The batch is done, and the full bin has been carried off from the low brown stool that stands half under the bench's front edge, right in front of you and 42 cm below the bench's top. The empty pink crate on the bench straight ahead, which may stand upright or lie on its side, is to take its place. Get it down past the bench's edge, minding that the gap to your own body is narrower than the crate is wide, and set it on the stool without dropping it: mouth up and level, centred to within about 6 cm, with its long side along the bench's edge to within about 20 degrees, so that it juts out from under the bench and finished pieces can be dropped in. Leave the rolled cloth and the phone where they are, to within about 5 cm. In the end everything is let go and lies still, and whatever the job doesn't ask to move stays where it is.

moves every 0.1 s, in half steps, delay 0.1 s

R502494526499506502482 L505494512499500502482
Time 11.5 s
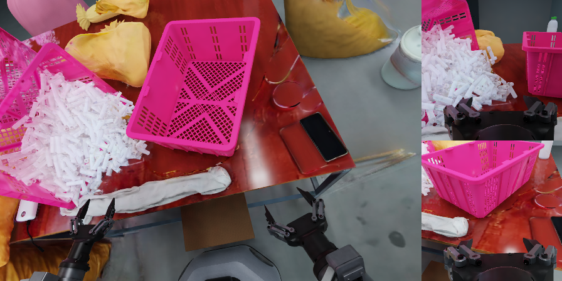C564 R509648269464557574591501542090e532606125 L377650274502529596600496499090e381622112

R502488553499510502482 L511488524497502503482
R497480570501512503487e541542563 L517478533499504504488e456518532
R498480573499512504500e581508570 L517474533498504506500e447518536
R497482568499510504500 L519478531496504505500
R498492539500506500500 L514482521
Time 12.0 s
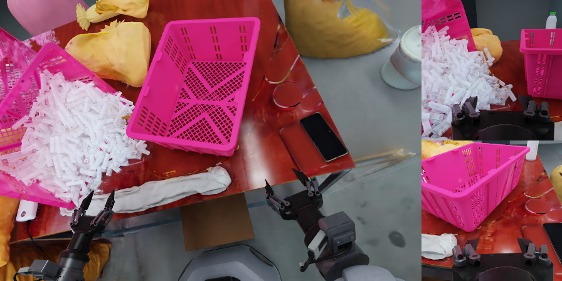C564 R509644284471556577595504532072e542611137 L380647280502532595600500498073e375626118

R498494539498506499500e567474553 L512482523501502503500
R498488558497512503500e584470579 L512484527499502504500e467516538
R499484571499512502500 L516478535498502506500e462520547
R498492541 L514484521
R498490541499506502500e536490560 L514482521499502502500
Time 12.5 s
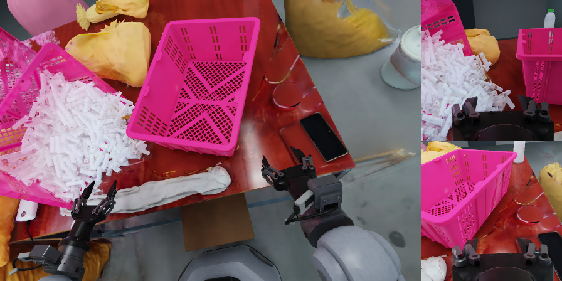C564 R510641297477557579597506523072e558608154 L383643286502533594600503496073e370630126

R498488558497510501500e545488583 L512484527497502503500
R500482573500510500500 L516474535499502504500e474520555
R499492544499506502500 L510484522e470508535
R499492544499506502500e527482561 L514486521499504504500
R498490558497510501500e534476584 L515486526494502505500
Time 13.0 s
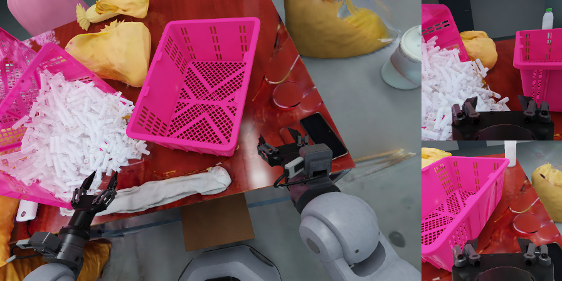C564 R509638310482557580598509516072e564609171 L385640292503536593600505495073e366634136

R501484571497510501500 L516478535497502503500
R497490543499506502500 L512484523e480506538
R498490546499506502500e519474560 L510490522497502501500e414482553
R496492560497508501500e519468579 L514490528494502505500
R504486575500510500500 L516480535498504508500
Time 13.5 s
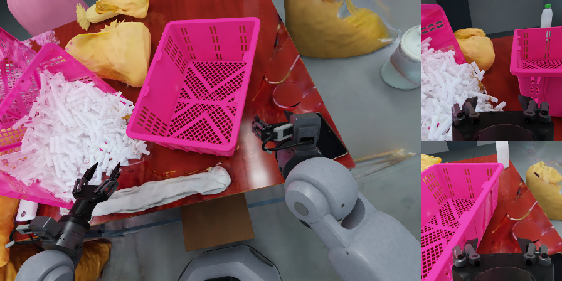C564 R509635324487559580599511508072e569605189 L388637298503539592600506494073e357634148

R499494544499506502500 L514488521498504506500
R496494545499506502500e502484555 L512492521e448474559
R496492560497508501500e496484572 L514490528495502503500e443468574
R502486574497510501500 L516484536494502505500
R496494545497506501500 L509488524
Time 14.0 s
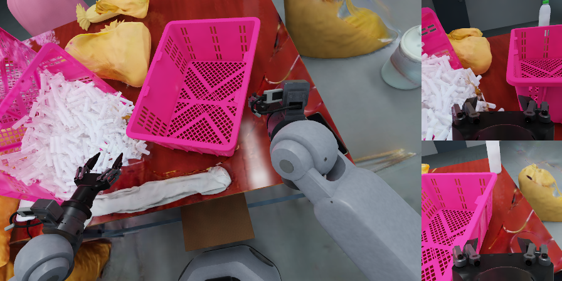C564 R509633339492559580599512500072e568603206 L392633305503542591599509492073e339627166

R494496544497504501500e491490549 L512492523499502504500
R493494561497506501500e486486563 L512496527495502503500e469470564
R500490573497510501500 L514488536495502503500e468464576
R494498544 L507490523
R494498544497504501500e488484544 L509494524499500504500
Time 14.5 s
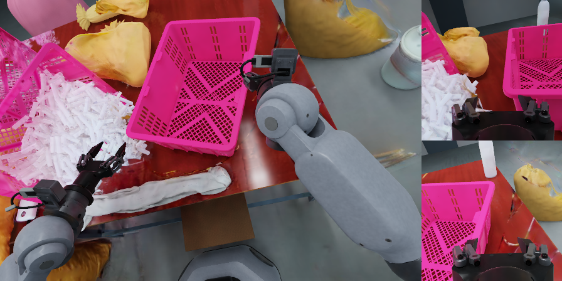C564 R507631353496561579599514494072e561605221 L395631312504545589599510491073e333621182

R495498561496504499500e481478559 L512498529495500503500e489476555
R499492575496506499500 L516492535494502500500e485464569
R497498543 L505492525
R495500542497504501500 L507496523497500503500
R493502561496504499500e477472554 L512502529493500502500e501478551
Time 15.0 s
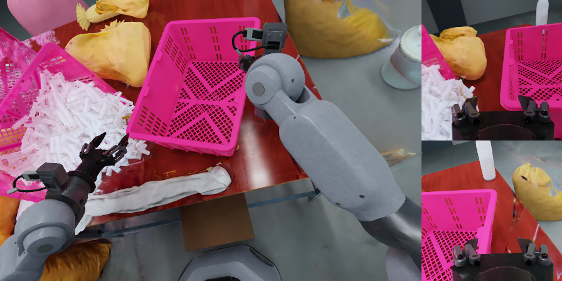C564 R506630366498563577599514491072e555603233 L398630318504549587599511490073e332616193

R489500568496504501500e474462561 L516496535e497472556
R501500544 L507496525497500501500
R497504535 L507502517496500501500
R495506536496500499500e486472531 L509502518496500501500e494472534
R494502534e489464534 L507502519e487462536
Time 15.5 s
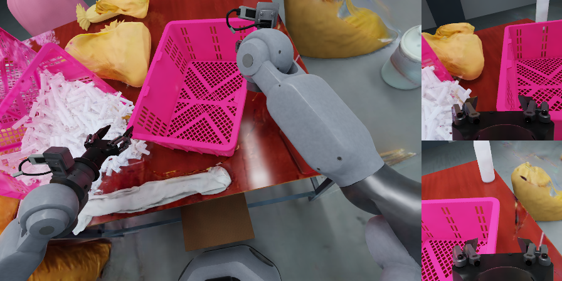C564 R504631378500565576598514489072e550598244 L401630324504553585599510489073e332612203

R499498529 L501498517497500501500
R499502523498502499500 L501504511
R495502517e496472520 L503500509e489470522
R498500514e503464516 L504502508e484460524
R505500512 L498500508497500503500
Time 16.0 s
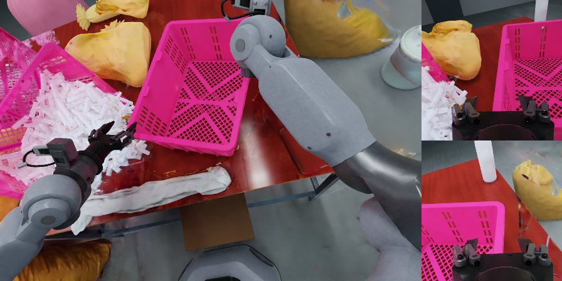C564 R502631384500566575598514488072e547592250 L402630327505554584599509489073e330606209

R502502513498500499500 L500502506
R498502512 L501498509e490468518
R496500511e498472514 L502500507e485458520
R498502508e503472511 L496500505
R505498504
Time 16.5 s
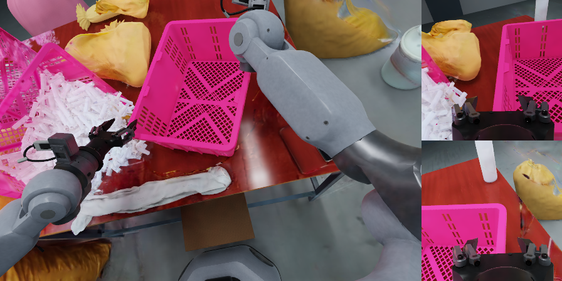C564 R502631387500567574598514488072e547588252 L403630329504555583599510488073e328599213

R504500501
hold
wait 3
R503516509492502500500 L500514508492500500500
R502532520484500499500 L500528519484500499500
R498548527481500500500 L501536530483500501500e512470542
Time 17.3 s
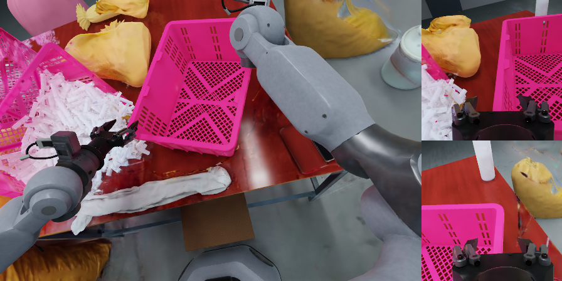C564 R503633388500570571598512487072e545585254 L403633329504559581599510488073e329597215

R504550528483502501500e456472539 L501536532485500502500e510462543
R507536519488502498500e473468527 L497526522491500503500
R510524516495502496491 L499522516496500501490
R500528513496500499491 L502524513496500501490e502472520
R498522506496500499493 L500516508497500501493e496460520
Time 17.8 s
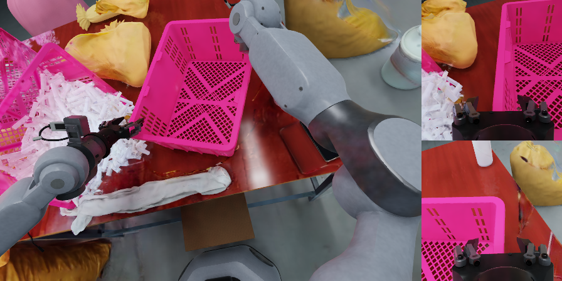C564 R503642393501577564598511485067e537581261 L403641335504567574599508487068e331593222

R501510504498500499484e498478508 L500504506499500502484
R498506506500500500486e502474507 L499508504500500500486
R505504504501500498460 L501506503500500500460e498482508
R504504499500500500460 L502504501500500500460e498482508
R502500501500500500460 L500498500500502500460
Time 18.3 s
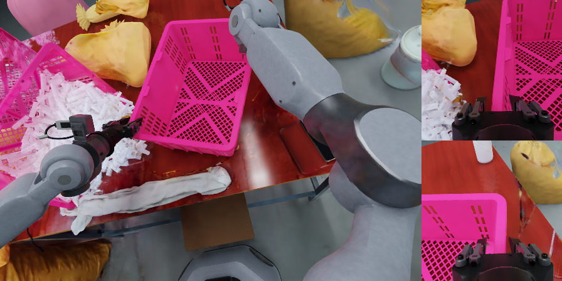C564 R503645394501578563598511485031e535578263 L403643336504567574599508487034e331587225

R500500500500500500478 L498500499500500500475
R498500499500500500480 L496500501499500502475
R498500499500500500480 L496500501499500502475
R498502499500498500480 L496500501
R498492499 L493490502
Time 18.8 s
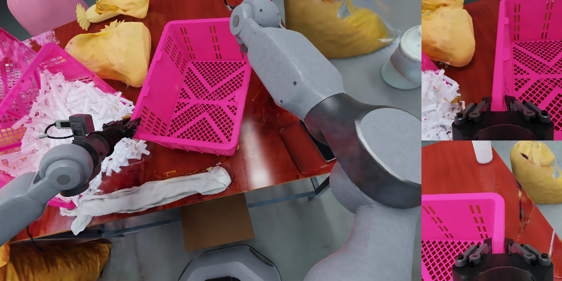C564 R503645395500578563598511485021e536578263 L404642336505568574599508486026e330586225

R498480499 L493480502
R498470499 L492470504
R497462501 L492464506e493460510
R497474503e505472504 L492476506e493464508
R497486503e503478503 L492486506
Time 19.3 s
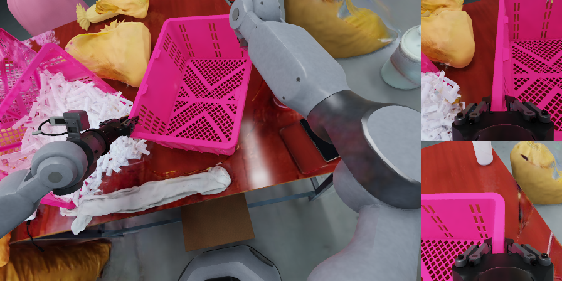C564 R503641394500578563598512485021e536576263 L404637336505568573599508486025e330582226

R497494501 L493496502
R498496499 L493498502
R498496499 L493498502
R497496501 L495498503
R497496501 L493498502
R497496501 L493498502
R497496501 L493498502
R497496501 L493498502
R497496501 L493498502
R497496501 L495498503
R497496501 L495498503
R499496502 L495498503
L495498503
L495498503
L496500501
L496500501
hold
R510500476500512500490 L486500517500510500490
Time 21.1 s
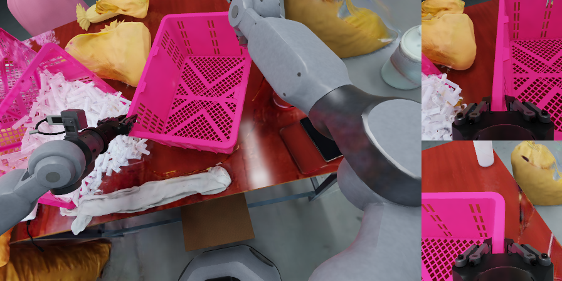C564 R503640394500578563598511486021e537574263 L404637336505568573599508486025e329580226

R521498452498524499490 L475500532500520500490
R519502435498526499490 L467502544500524500490
R518502430500528500490 L468502549500528500490e485442500
R510506442500520500490 L471502539497520501490e491438508
R503504442498520499490 L472498542499520502490
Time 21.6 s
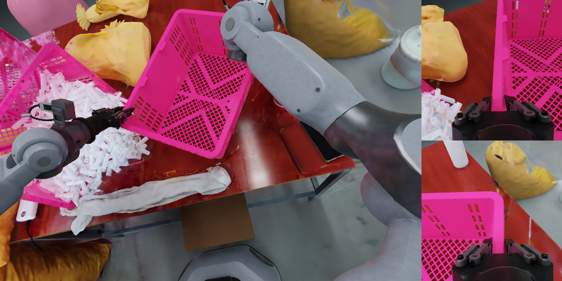C564 R508639382514578561593511465020e544576258 L400637344521568571594507466024e326573224

R510504430498526499490 L478500550499526502490
R506506441498522499490 L480502544499520502490
R504506440498522499490 L486500546500522500490e521462527
R503504430498526499490 L488502553500526500490e530460537
R498506439497522501490 L486498546499520502490
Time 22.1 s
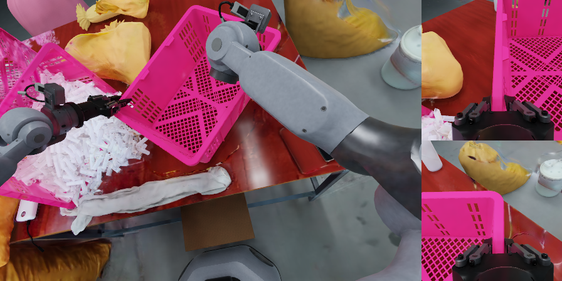C564 R511639367528578556583510445020e548578255 L397638354536568564583507445024e328564229

R496506438498522499490 L491498548499520502490
R493506429498526499490 L494500553499526502490
R492506439498520499490 L496498547499522502490
R491508449498516499490 L498502541500516500490
R490512453498516499490e498482508 L499506537500516500490
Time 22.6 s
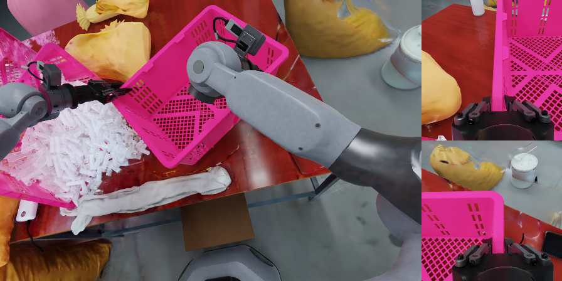C564 R511639352539578548569510428020e548579254 L397638365549569554570506428024e339561239

R488516458498514499490e498458512 L498508533500514500490
R492510466498510499490 L500506527500510500490
R496506472498508499490 L502504521500508500490
R496508474496506499490e497462510 L501504517
R497506484e497464510 L501502511
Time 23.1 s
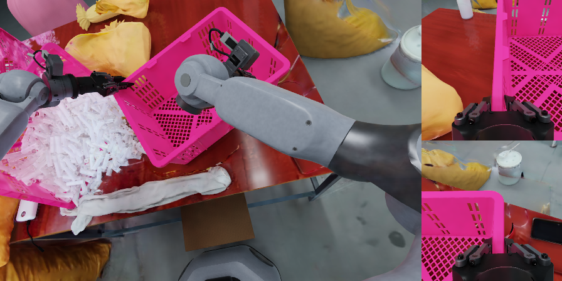C564 R509641344544579543560510420020e548572256 L397639371555569548561506421024e350564246

R500510492 L500506506500500500490
R500516492 L499510504
R499520489 L499514502
R499522489498502499490e494474506 L499514502
R500526487e493468510 L499516502
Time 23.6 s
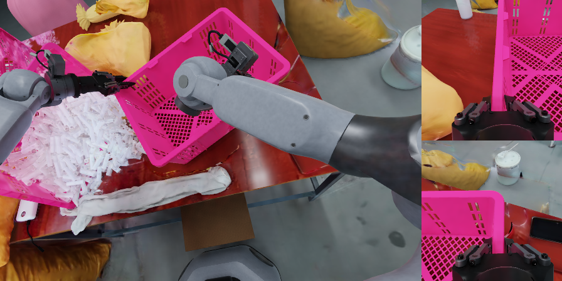C564 R509641344544579543559511420020e548568257 L397641372555569547560507421024e353565248

R504518489 L502512501500502500490
R504516489 L504506501
R504514489 L502504501
R503514490
R501514490
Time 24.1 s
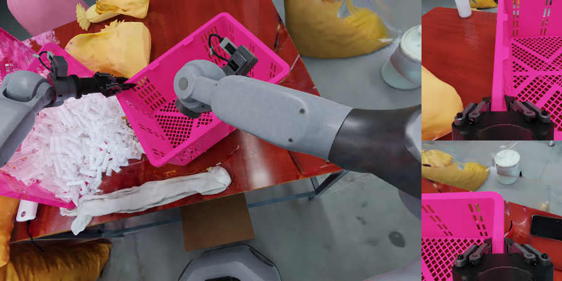C564 R509643344544579543559511420020e547564258 L397642372555569547560507420025e355567248

R501514490
R503512490
R503512490
R503514490
R502510488496500499540 L501500498500500500540
R500508487496500499540 L499498497500500500540
R497490489496500499540 L501478490499500497540
R496472492498500499526e494460505 L514462483497502497523
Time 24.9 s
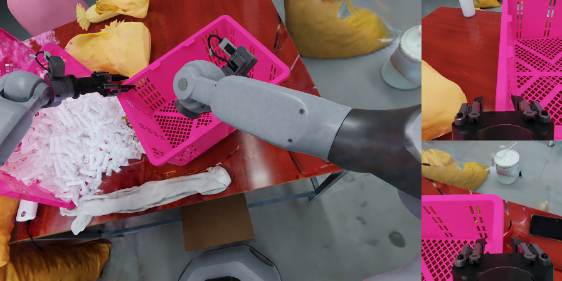C564 R509642343545579542559510420052e547563258 L394641373554569549561508421056e352565247

R488448511501494498513e494448506 L517438466499496497510
R485430529501488496506 L520422450499488496500
R486450531501478498500 L531438443498482493500
R492474531501472498500 L544464447498476493500
R500492527501470496500 L547484445497474495500
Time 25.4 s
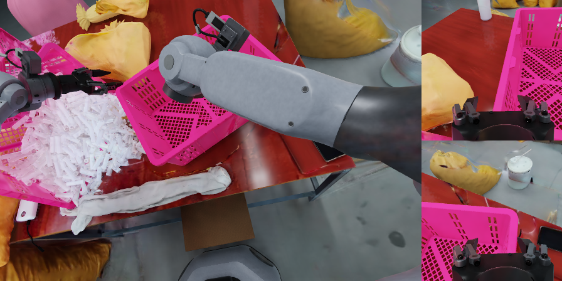C564 R505629349540578549569510428071e547555258 L391627367545568558574508433072e336557237

R497494530503468497500 L543486449497474495500
R499500529501468496500e522488482 L543490451498474493500
R501502532501468496500e521490481 L541496450498472493500
R502504532501466496500 L539500449497472495500
R506510533501468496500 L543502451497474495500e499492497
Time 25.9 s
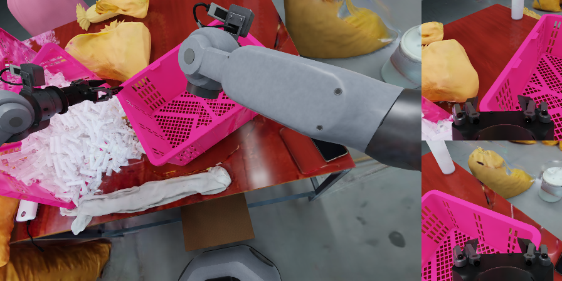C564 R502626359524575562588510454071e552553254 L392624358525568569592507460072e328559229

R506512533501468496500 L540504454498472493500e505484506
R504512533501468496500 L533504456499472497500
R508514534501468496500 L540508454497474495500
R508516536501468496500 L541510456498474493500
R509516537501468496500e509516492 L536512459497472495500
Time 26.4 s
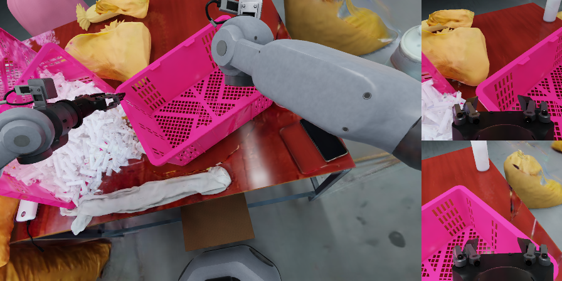C564 R501626369504573569599508486071e556553250 L394624348504567574600504491072e329560230

R510518535501468496500e506514495 L539512458497474495500
R508522534503468497500 L540512460499474496500
R510522535501468496500 L535514461499472496500
R510528535499468496500 L537516461498472493500
R509526537502468494500 L535516463498472493500
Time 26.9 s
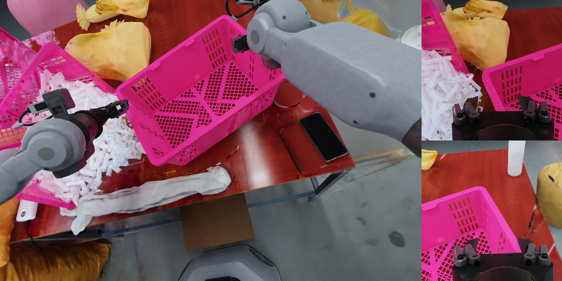C564 R500627379483570569598505519071e556554250 L396626339482567572597502522072e336563237

R509522519501484496500 L531512476497486495500
R512522516499488497500 L529514482497490497500e529478522
R498522518501478498500e476488522 L519512479499482497500e534468525
R510522522501480496500e474488523 L523508480501484498500
R515516513499490496500 L519508487499494497500
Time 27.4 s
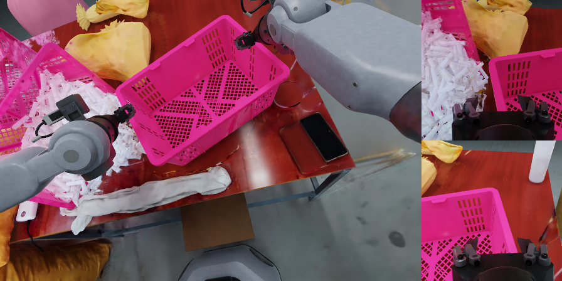C564 R499630385469569565592503540071e552553254 L399628333469568567591500541072e344561243

R509512511501494498500 L518510491499494497500e521468513
R501512511501490498500 L516510488499492497500e528460517
R503516511499490497500 L518504491500494500500
R505518510501490498500 L514508490500494500500
R505518510501490498500 L519510487499494497500e527468513
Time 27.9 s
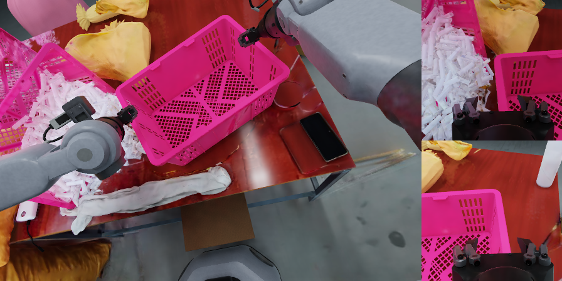C564 R499631388464569563587501549071e548553257 L399629331463568564587500550072e349556246

R506520508499492497500e478496516 L519512487499494497500e529458513
R504514508501494498500e481494513 L514500496500496500500
R508510502 L511504497
R506510500 L511506497e508490502
R503508499 L513506498e506490502
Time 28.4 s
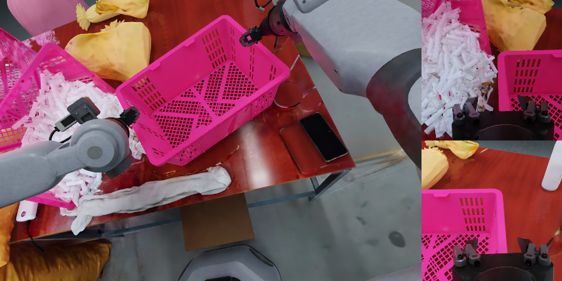C564 R500632390461569561584500554071e544553260 L400630329460568561583500555072e353551248

R501508498 L515504498
R501508498 L516504497
R501510498 L516504497
R501510498 L516506497
R501510498 L516506497
R499510497 L516506497
R499510497 L514506496
R499508496 L514506496
R501508496 L511504497
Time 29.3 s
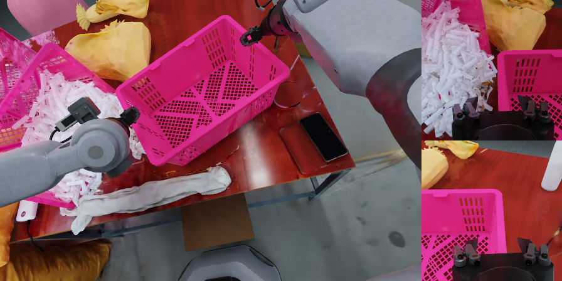C564 R500632390461569561584500554071e544553260 L400630329460568561584500555072e354550248

R501508498 L511504497
R503506499 L509504497
R501506498 L509504499
R501508498 L509504499
R501508498 L509504499
R501508498 L509504499
R501508496 L509504497
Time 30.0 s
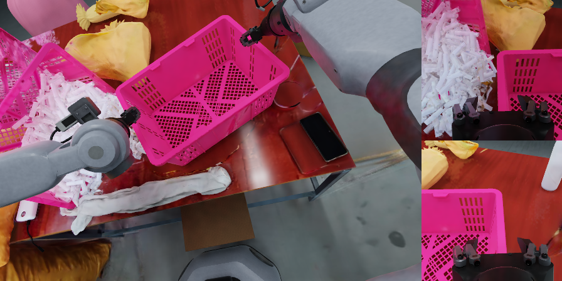C564 R500632390461569561584500554071e544553260 L401630329460568561584500555072e354550248

R501508496 L507502498
R499506497 L504502499
R501504498 L503502499
R501504498 L503502499
R501504498 L503502499
R501506498 L503502497
R498522508493500496500 L500520506495502496500
R493536517486500491500 L495538515488502492500
R490548526485500489500 L484554524485498489500
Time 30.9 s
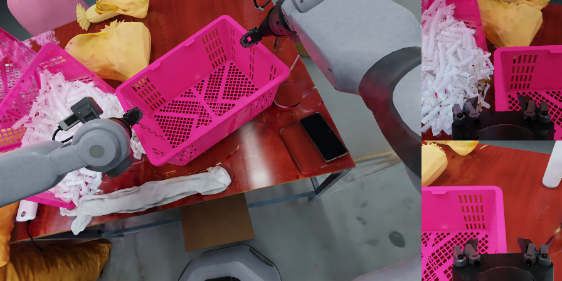C564 R499635391462572558584501554071e541554262 L402633330463571560585500553072e354551248

R496554532487502489500 L484560531485498489500e501514503
R504550526492504491491 L486552523490498493492e507508504
R508536521497504495491 L486534519496498499492
R511522512499502497480 L495524509498500499480
R508516509499502497485 L499518504498500499484
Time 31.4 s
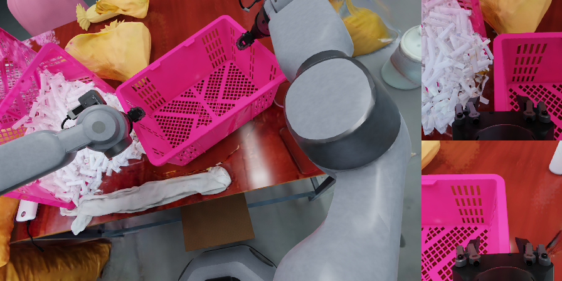C564 R496646396466578552584501554062e524562271 L399645336467578553584499554063e354555249

R505508504499500497460 L502508501498500499460
R504506501500500500460 L502504501500500500460
R504504499500500500460 L503502499500502500460
R503504499500500500477 L501502498500500500477
R504504499500502500479 L501502498500500500479
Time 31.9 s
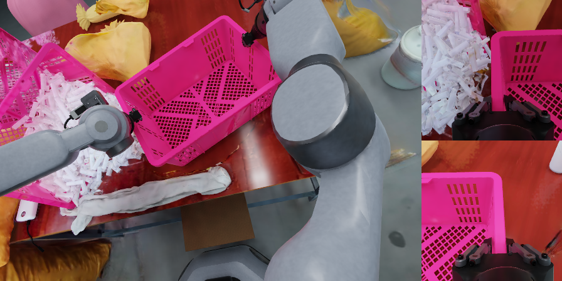C564 R496647397466579552584501554021e521564271 L399646336468579553584499554022e355556249

R504504499501502498479 L501502498500500500479
R504504499501500498479 L499502497500500500479
R504488499 L501488498
R504474499 L501472498
R501460477507506504490 L486458498509506505490
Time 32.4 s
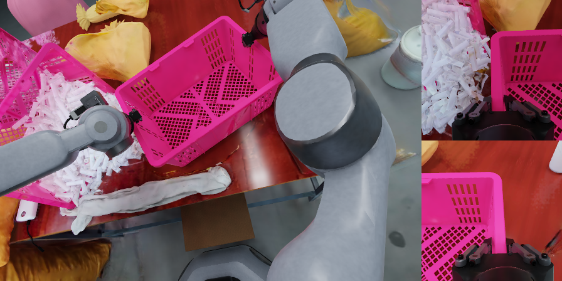C564 R497646396467579552584500554022e525562270 L399645335468579552585499553022e354555248

R499454456516512509490 L470454497518512510490
R496452425524514512490 L463452484523516514490
R488446412527516513490 L455448477524516516490
R486444405529516513490 L455444471527516515490e453448462
R486442405529514513490 L457446470529516515490e456448461
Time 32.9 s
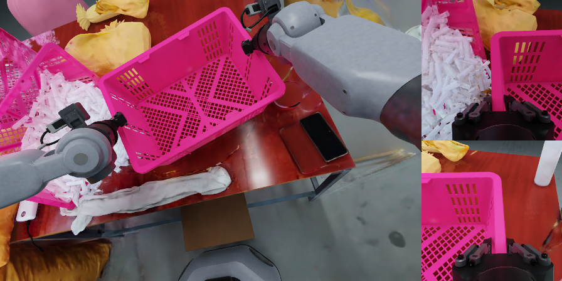C564 R496634382468564569591500542022e552553253 L392633334469564570591498542022e344548242

R487450416526512512490 L464452468526514512490
R487458427522510509490 L470462470522510509490
R489460436520508509490 L474464471520508509490
R491464434520508509490 L476466469520508509490
R491464434521508507490e532522445 L477466467520506509490
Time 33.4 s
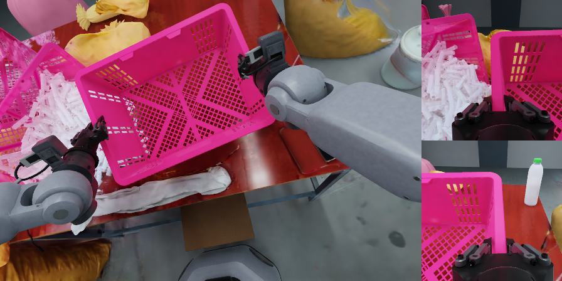C564 R494622364471544585595500532022e569555234 L385621327473543586595499531022e336541234

R491470436519508506490e526522452 L479470466517506507490
R494480458513506504490 L484480478511504504490
R496480467511504504490 L487484481510502503490
R498478468511504504490 L489482482511502504490
R498482468510504503490 L490486480510502503490e476520482
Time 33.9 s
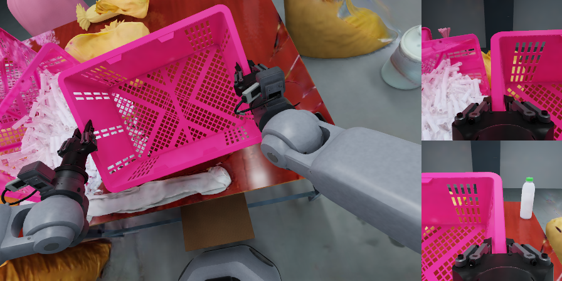C564 R493616352474531592596500527022e574558225 L382615321476530592597499526022e332539230

R496486474508502502490 L488488484508502502490e471528478
R498490480508502502490 L492492487506500500490
R501490484506502502490 L495492490
R502492486504502501490 L496494492504500501490
R501490490506502502490 L494492494e478528483
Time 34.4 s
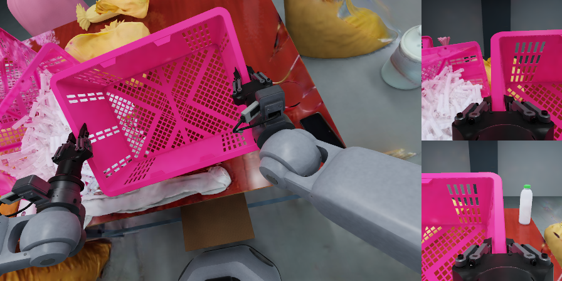C564 R492614346476525594597500525021e575559222 L380612318477524594597499524022e328542227

R499492489 L492494493504500501490e474534477
R499492489504502499490 L494496492
R501490490 L495492494504500499490
R502492494 L497492497
R503496499 L496496499e492512491
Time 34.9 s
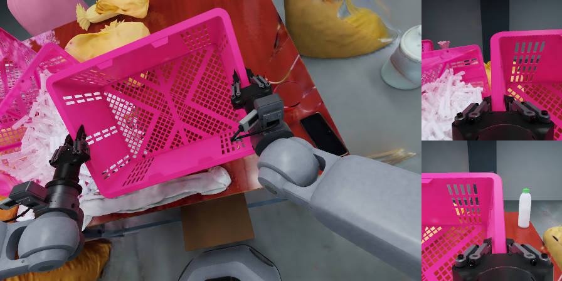C564 R491612344476522595597500524021e576559221 L380611316477521595597499523022e325546224

R504496501 L497496501e492512493
R504496501 L497496501
R504496501 L497494501
R504496501 L499492502
R504496501 L499492502
R504496501 L497494501
R504496501 L497494501
R504498501 L497494501
L497494501
L497494501
L497496501
L497496501
hold
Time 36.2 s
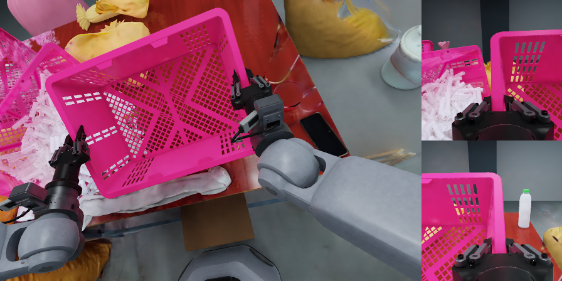C564 R491612343476522595597500524021e576559220 L380611316478521595597499523022e323549222

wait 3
R500496475508502502490 L495494477506500502490
R496492446513504504490 L491490455513502504490
R496502427513504504490 L490502438511502504490e452590439
R495504423513502504490 L491504436511502504490e437638400
R492502424511502504490 L489508434511502499490
R496504453505502504490 L492510458
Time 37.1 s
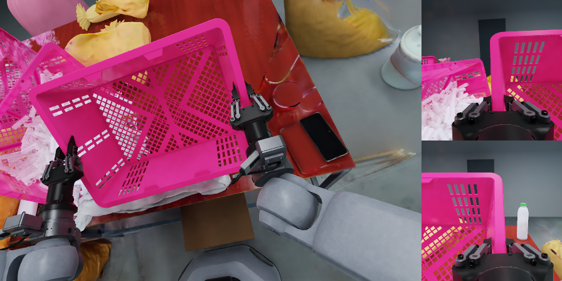C564 R490608329478507597598499522022e577560216 L378607305480507598598500520022e316564211

R498502453505502504490 L494504458506500500490e483560440
R500490439512502502490 L496492446512500502490e482572423
R498498426511502504490 L494502433510500501490
R500504454505502504490 L496504459
R500502454503502503490 L496504459504500501490
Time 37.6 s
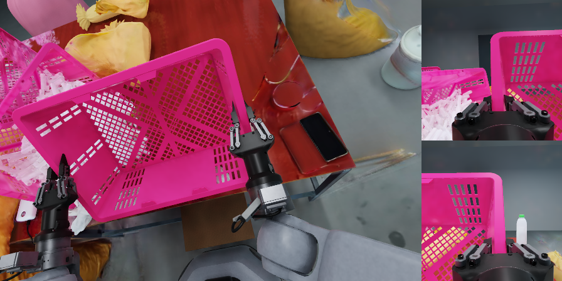C564 R490606316480497598598499520021e578561213 L377605292481497598598499519022e311579194

R503488438510502503490e507508479 L498490445510502503490e493534435
R503492425510502503490e505508478 L498494432510500503490
R502500454 L498500460
R503502457503502503490 L500502460503500499490
R505494439508502502490 L501494444508502500490e499518437
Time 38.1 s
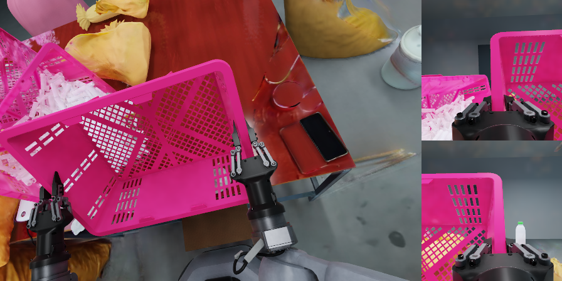C564 R490603302481489598598499519021e579562210 L377602281482488598598500518022e310585181

R506500427506502502490 L503502432506500500490
R506504456 L501506456
R506510456 L501510456
R507506439501502503490 L503508442502500501490
R508514427 L505516430
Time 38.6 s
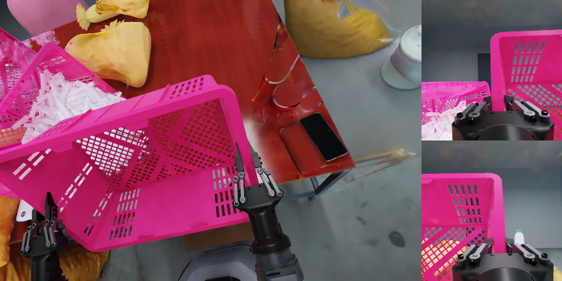C564 R492602288482483597598499518021e580562208 L378601267483482597599500517022e310588168

R504516455 L501514458
R505522458 L500522460
R505524443 L502526446498500499490e508500442
R505534445492498500490e505512470 L501540435494500498490
R506524460496504499490 L502524461
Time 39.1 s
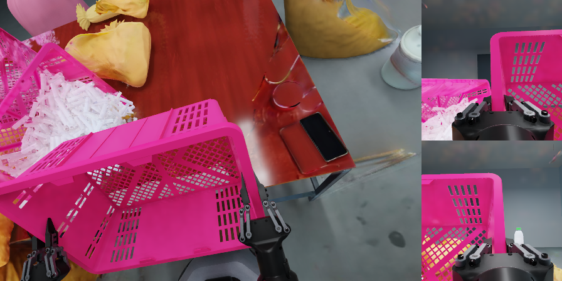C564 R493606274481483597598500519021e580564207 L379605254484483597599500516022e312589155

R507512479 L500512485
R506526468497504501490e503530463 L500524475496500499490e510500463
R505544451494502500490 L501544456492500498490e513500452
R507556445490502499490 L500556446490498499490
R505534466494502500490 L500536466494498498490
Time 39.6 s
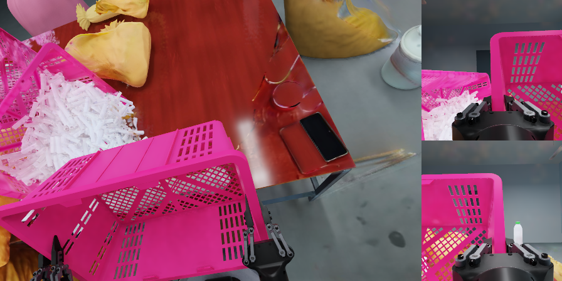C564 R493613264482486597598500518021e581569198 L380612245484486598599500516022e314588146

R502538473494502500490 L496540472494498498490
R498550468494502500490 L494552465494498498490e516502457
R498564460492502500490e494544446 L495566456490498499490e519502452
R500542473494502500490e496526453 L496542472492498500490
R501540477494502498490 L497542476494498498490
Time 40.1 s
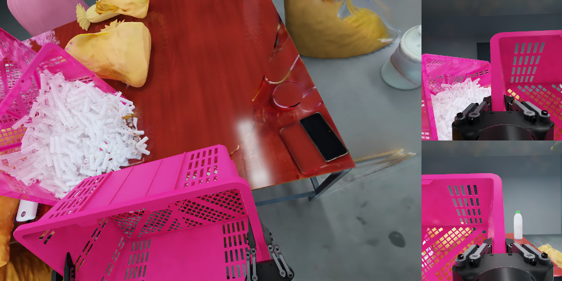C564 R493624256482492598598500518021e580577189 L379623236484491598599500516022e317589137

R498552472494502500490 L495554469494498498490
R497566463490502499490 L493568462490498499490e524500449
R499542477492502500490e491518449 L495544475492500498490e525494447
R500540475494502500490e491514443 L494542473492498498490
R502552467492504500490 L496552467492498498490
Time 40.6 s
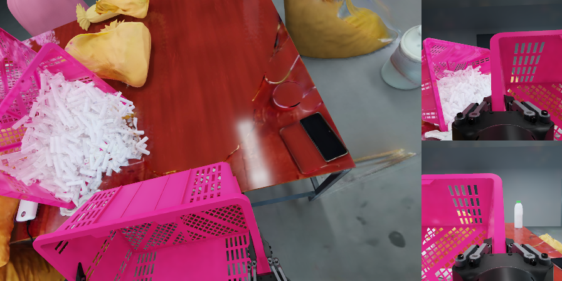C564 R492636249481497598598499519021e578582180 L379635230484496599599500516022e321589129

R502566461488502498490 L496566459488498498490
R501542475492502500490 L498542474492498500490e527496454
R502542473492502500490e487508448 L498542472492498500490e535492444
R501552465490502499490e483508434 L495554463490498499490
R506562456486504498490 L499564456486500498490
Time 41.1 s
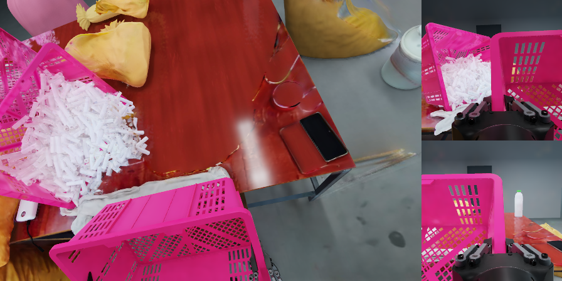C564 R492648242481504598598499519021e576586170 L378647222484503599599500516022e326589122

R504538474492504500490 L500540473490500497490e523496467
R505540477490504499490 L501544475490498497490e529498461
R505554470487502500490 L499556468488498498490
R506566462485502500490e482510457 L501568463484498497490
R503542476490502499490e485504460 L500544475490498497490
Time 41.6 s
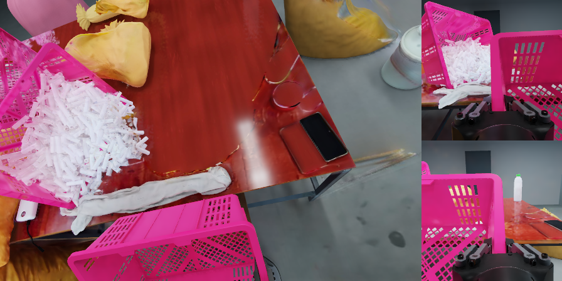C564 R492661233482514597598500518021e573588163 L379660215485513598599500515022e331589116

R509542486490504499490 L503546484490498497490e523506480
R510560488486504498490 L505562485486498498490e526512479
R507572485484502497490 L504572480482498496490
R505544491490502499490 L502544488488498498490
R506542502490502499490 L503544499490498497490
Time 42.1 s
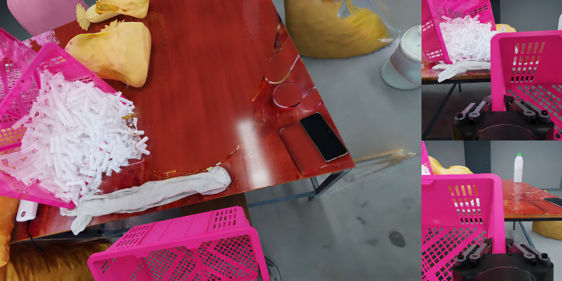C564 R493675229482524595598500518021e571591159 L380674210485524596599500515022e334592114

R508562509486502498490 L504564501486498498490
R510572509484502497490e490520497 L505574504484498497490
R506544506490502497490e491510489 L503546503489498496490
R506540514490502497490 L503542511490498497490e516518497
R505560523486502498490 L502560520486498498490e521526498
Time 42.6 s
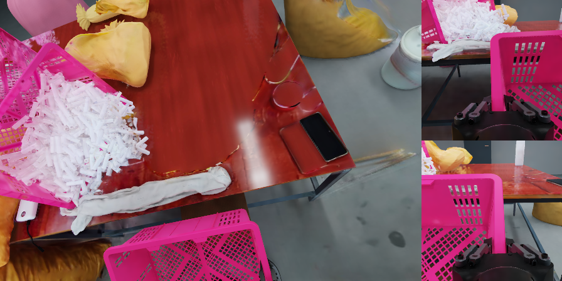C564 R494688230483535592598500519021e569594160 L381688211485534593599499516022e336597115

R506566529486502498490 L502566526484498497490
R505538518492502500490 L499540516492498500490
R501536523492502500490e487514488 L498538520492498498490
R501554530486504498490e483522486 L497556529486498498490
R504560539486504498490 L499560542486500498490
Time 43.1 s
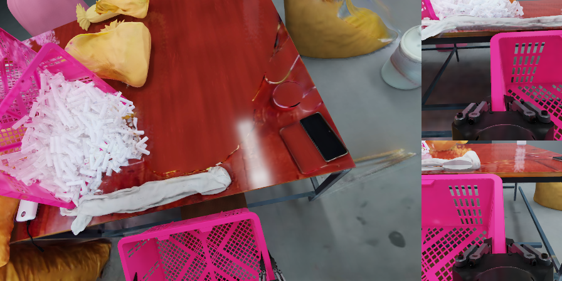C564 R495702235483545587598500519021e568599162 L381702216486545588599500516022e339603117

R504534528492502498490 L500536527492498498490e518522504
R501530532494502498490 L497532530494498498490e518522504
R499548537488504498490e482528498 L494546538489498496490
R497552549488504498490e477534501 L492550552488500498490
R500528534494504498490 L495526536
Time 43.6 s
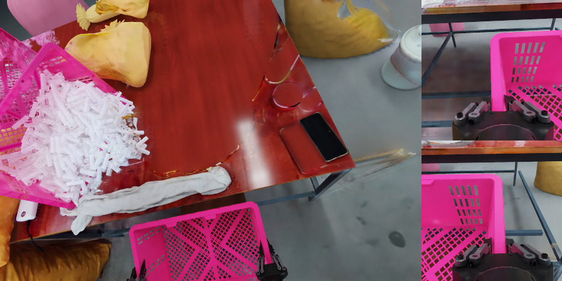C564 R495714243485555582598500518021e565605163 L381714225487554583599499516022e342610121

R499526535494502498490 L495526536494498498490
R497542543488502498490 L494542544489498496490
R494544559490502499490 L491544562490500497490
R496524539 L491524541
R496526539494502500490 L492524539494498500490
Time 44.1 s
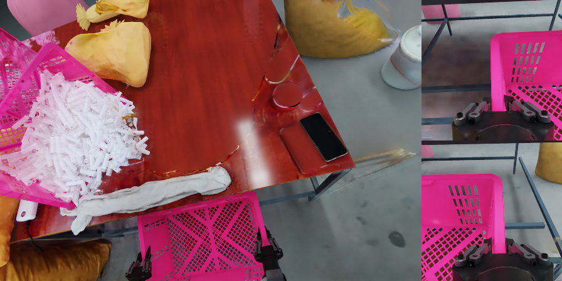C564 R494723254486561578598500517021e561612167 L380723236489561578599499515022e343617128

R494540546488502498490 L492538546488498498490
R490538566489502496490 L486538565489498496490
R494522544494502498490 L491522543494498498490
R497524543494502500490e478524510 L494522540494498498490e519524519
R496538547490500499490e472532516 L492536544490498499490e525530529
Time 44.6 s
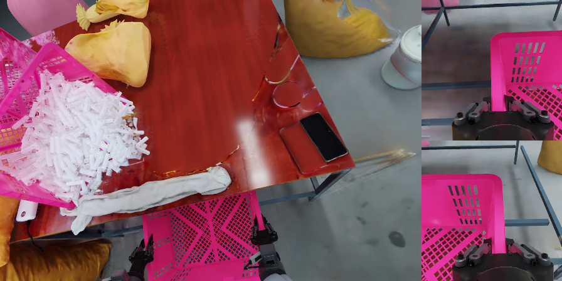C564 R492732264488568572599500517021e557618173 L378732246489568573599499516022e346623135

R492538565490500499490 L487538561490498497490
R495522542494502498490 L491522541494498498490
R494524534494502498490 L492522533496498499490
R494534532492500498490 L493534529492498500490
R494532538494500498490 L491532535494498500490
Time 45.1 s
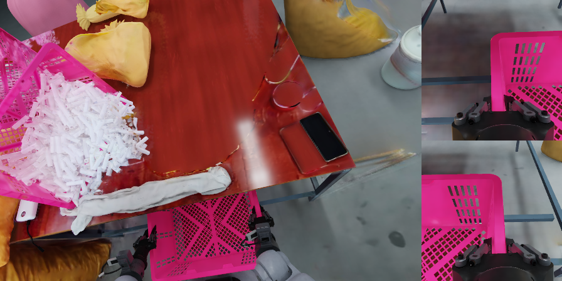C564 R490740274488574566598500517021e551625178 L377740256490574567599499516022e350629142

R495526530496500501490 L493526529496498499490
R496522520496500501490 L493522521496498499490
R498516514 L493516515
R497516510496500499490 L494514511
R498516506 L496516505498498499490
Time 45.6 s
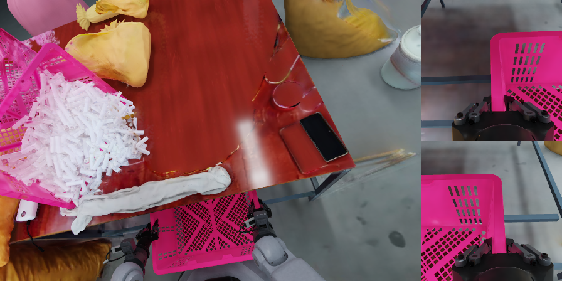C564 R489746281488576564598500518021e547629183 L376746261490576564599499517022e352633149

R501514504 L496514507
R499514502 L496512507
R499514502 L496510505497500501490
R499514504 L496510507
R501512504 L496510507
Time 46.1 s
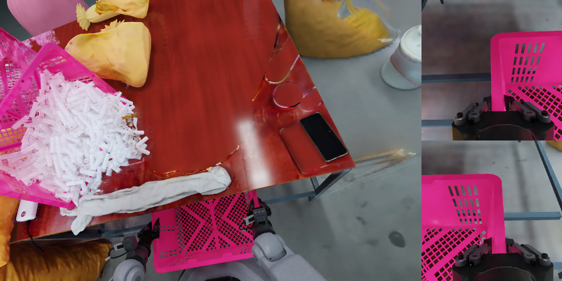C564 R489749282488577563598500518021e545630185 L375749263490577563599499517022e353634151

R499506502 L497508501
hold
hold
hold
R500498500498500499540 L498498499500498500540
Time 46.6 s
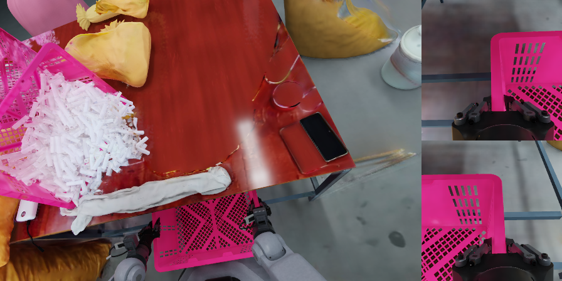C564 R489750282488577563598500518021e544631185 L375750263490577563599499517022e354634152

R501494498498500499540 L499496497500498500540
R500480487500500500540 L504482487501500498540
R491472474499500502525 L519472474499502496525
R492452451499498504512 L525452453499502496512
R496432440499498504505 L529432442499502496505
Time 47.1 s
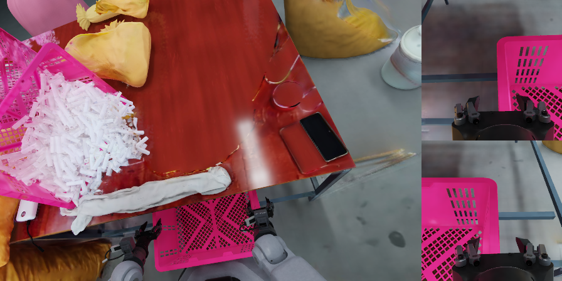C564 R492746279491577563599498517068e548628183 L373745260487577563598501519068e351632148

R495420429 L532422431
R490414426 L534414431
R485446453498498506500e525466462 L532448458
R483482482e503492478 L526484485e504492480
R485496495 L516498497e509502492
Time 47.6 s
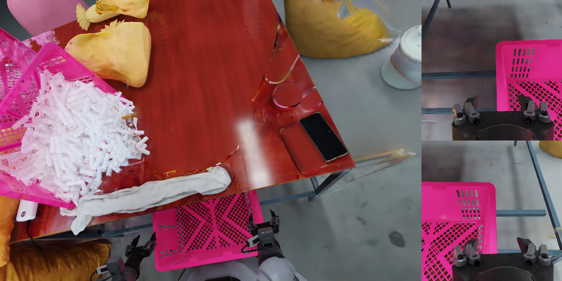C564 R494730267491577563598498517071e558617174 L376729247488577563598501518071e344623136

R487500494 L516500497
R487500494 L518500497
R487500494 L518500497
R487500494 L518500497
R487500494 L518502497
R491500495 L512502495
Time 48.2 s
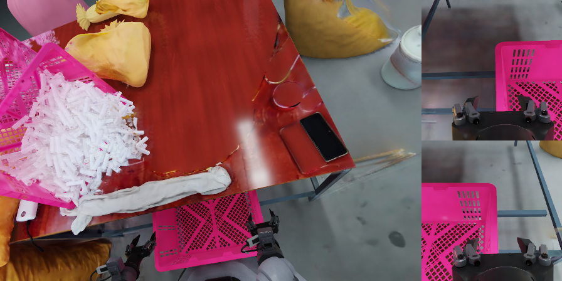C564 R493730266490577563598499517071e558617173 L376729247488577563598500518071e345623135

R495500496 L508502496
R496500499 L508502496
L508502496
L507502498
L507502498
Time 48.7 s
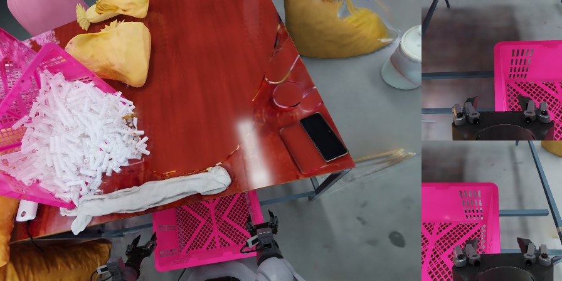C564 R492730266489577562598499518071e558617173 L377729247489577563598500518071e345623135

L505502497
L505500497
L505500497
L503500497
hold
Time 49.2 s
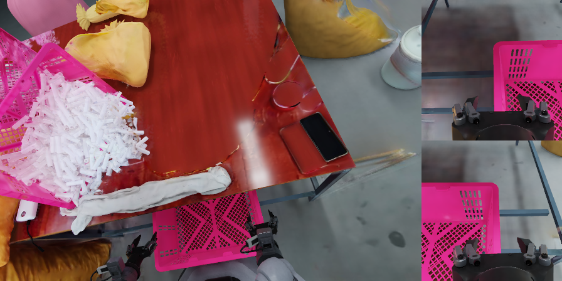C564 R492730266489577562598500518071e558617173 L377729247489577563598499518071e345623135

hold
hold
hold
hold
hold
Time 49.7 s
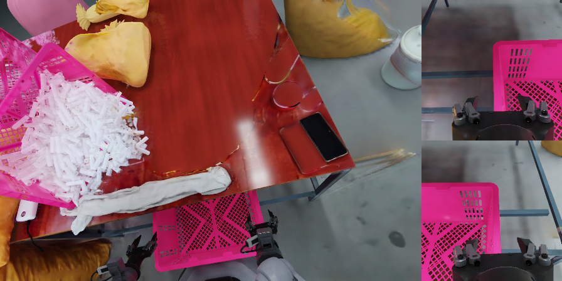C564 R492730266489577562598500518071e558617173 L377729247489577563598499518071e345623135

done
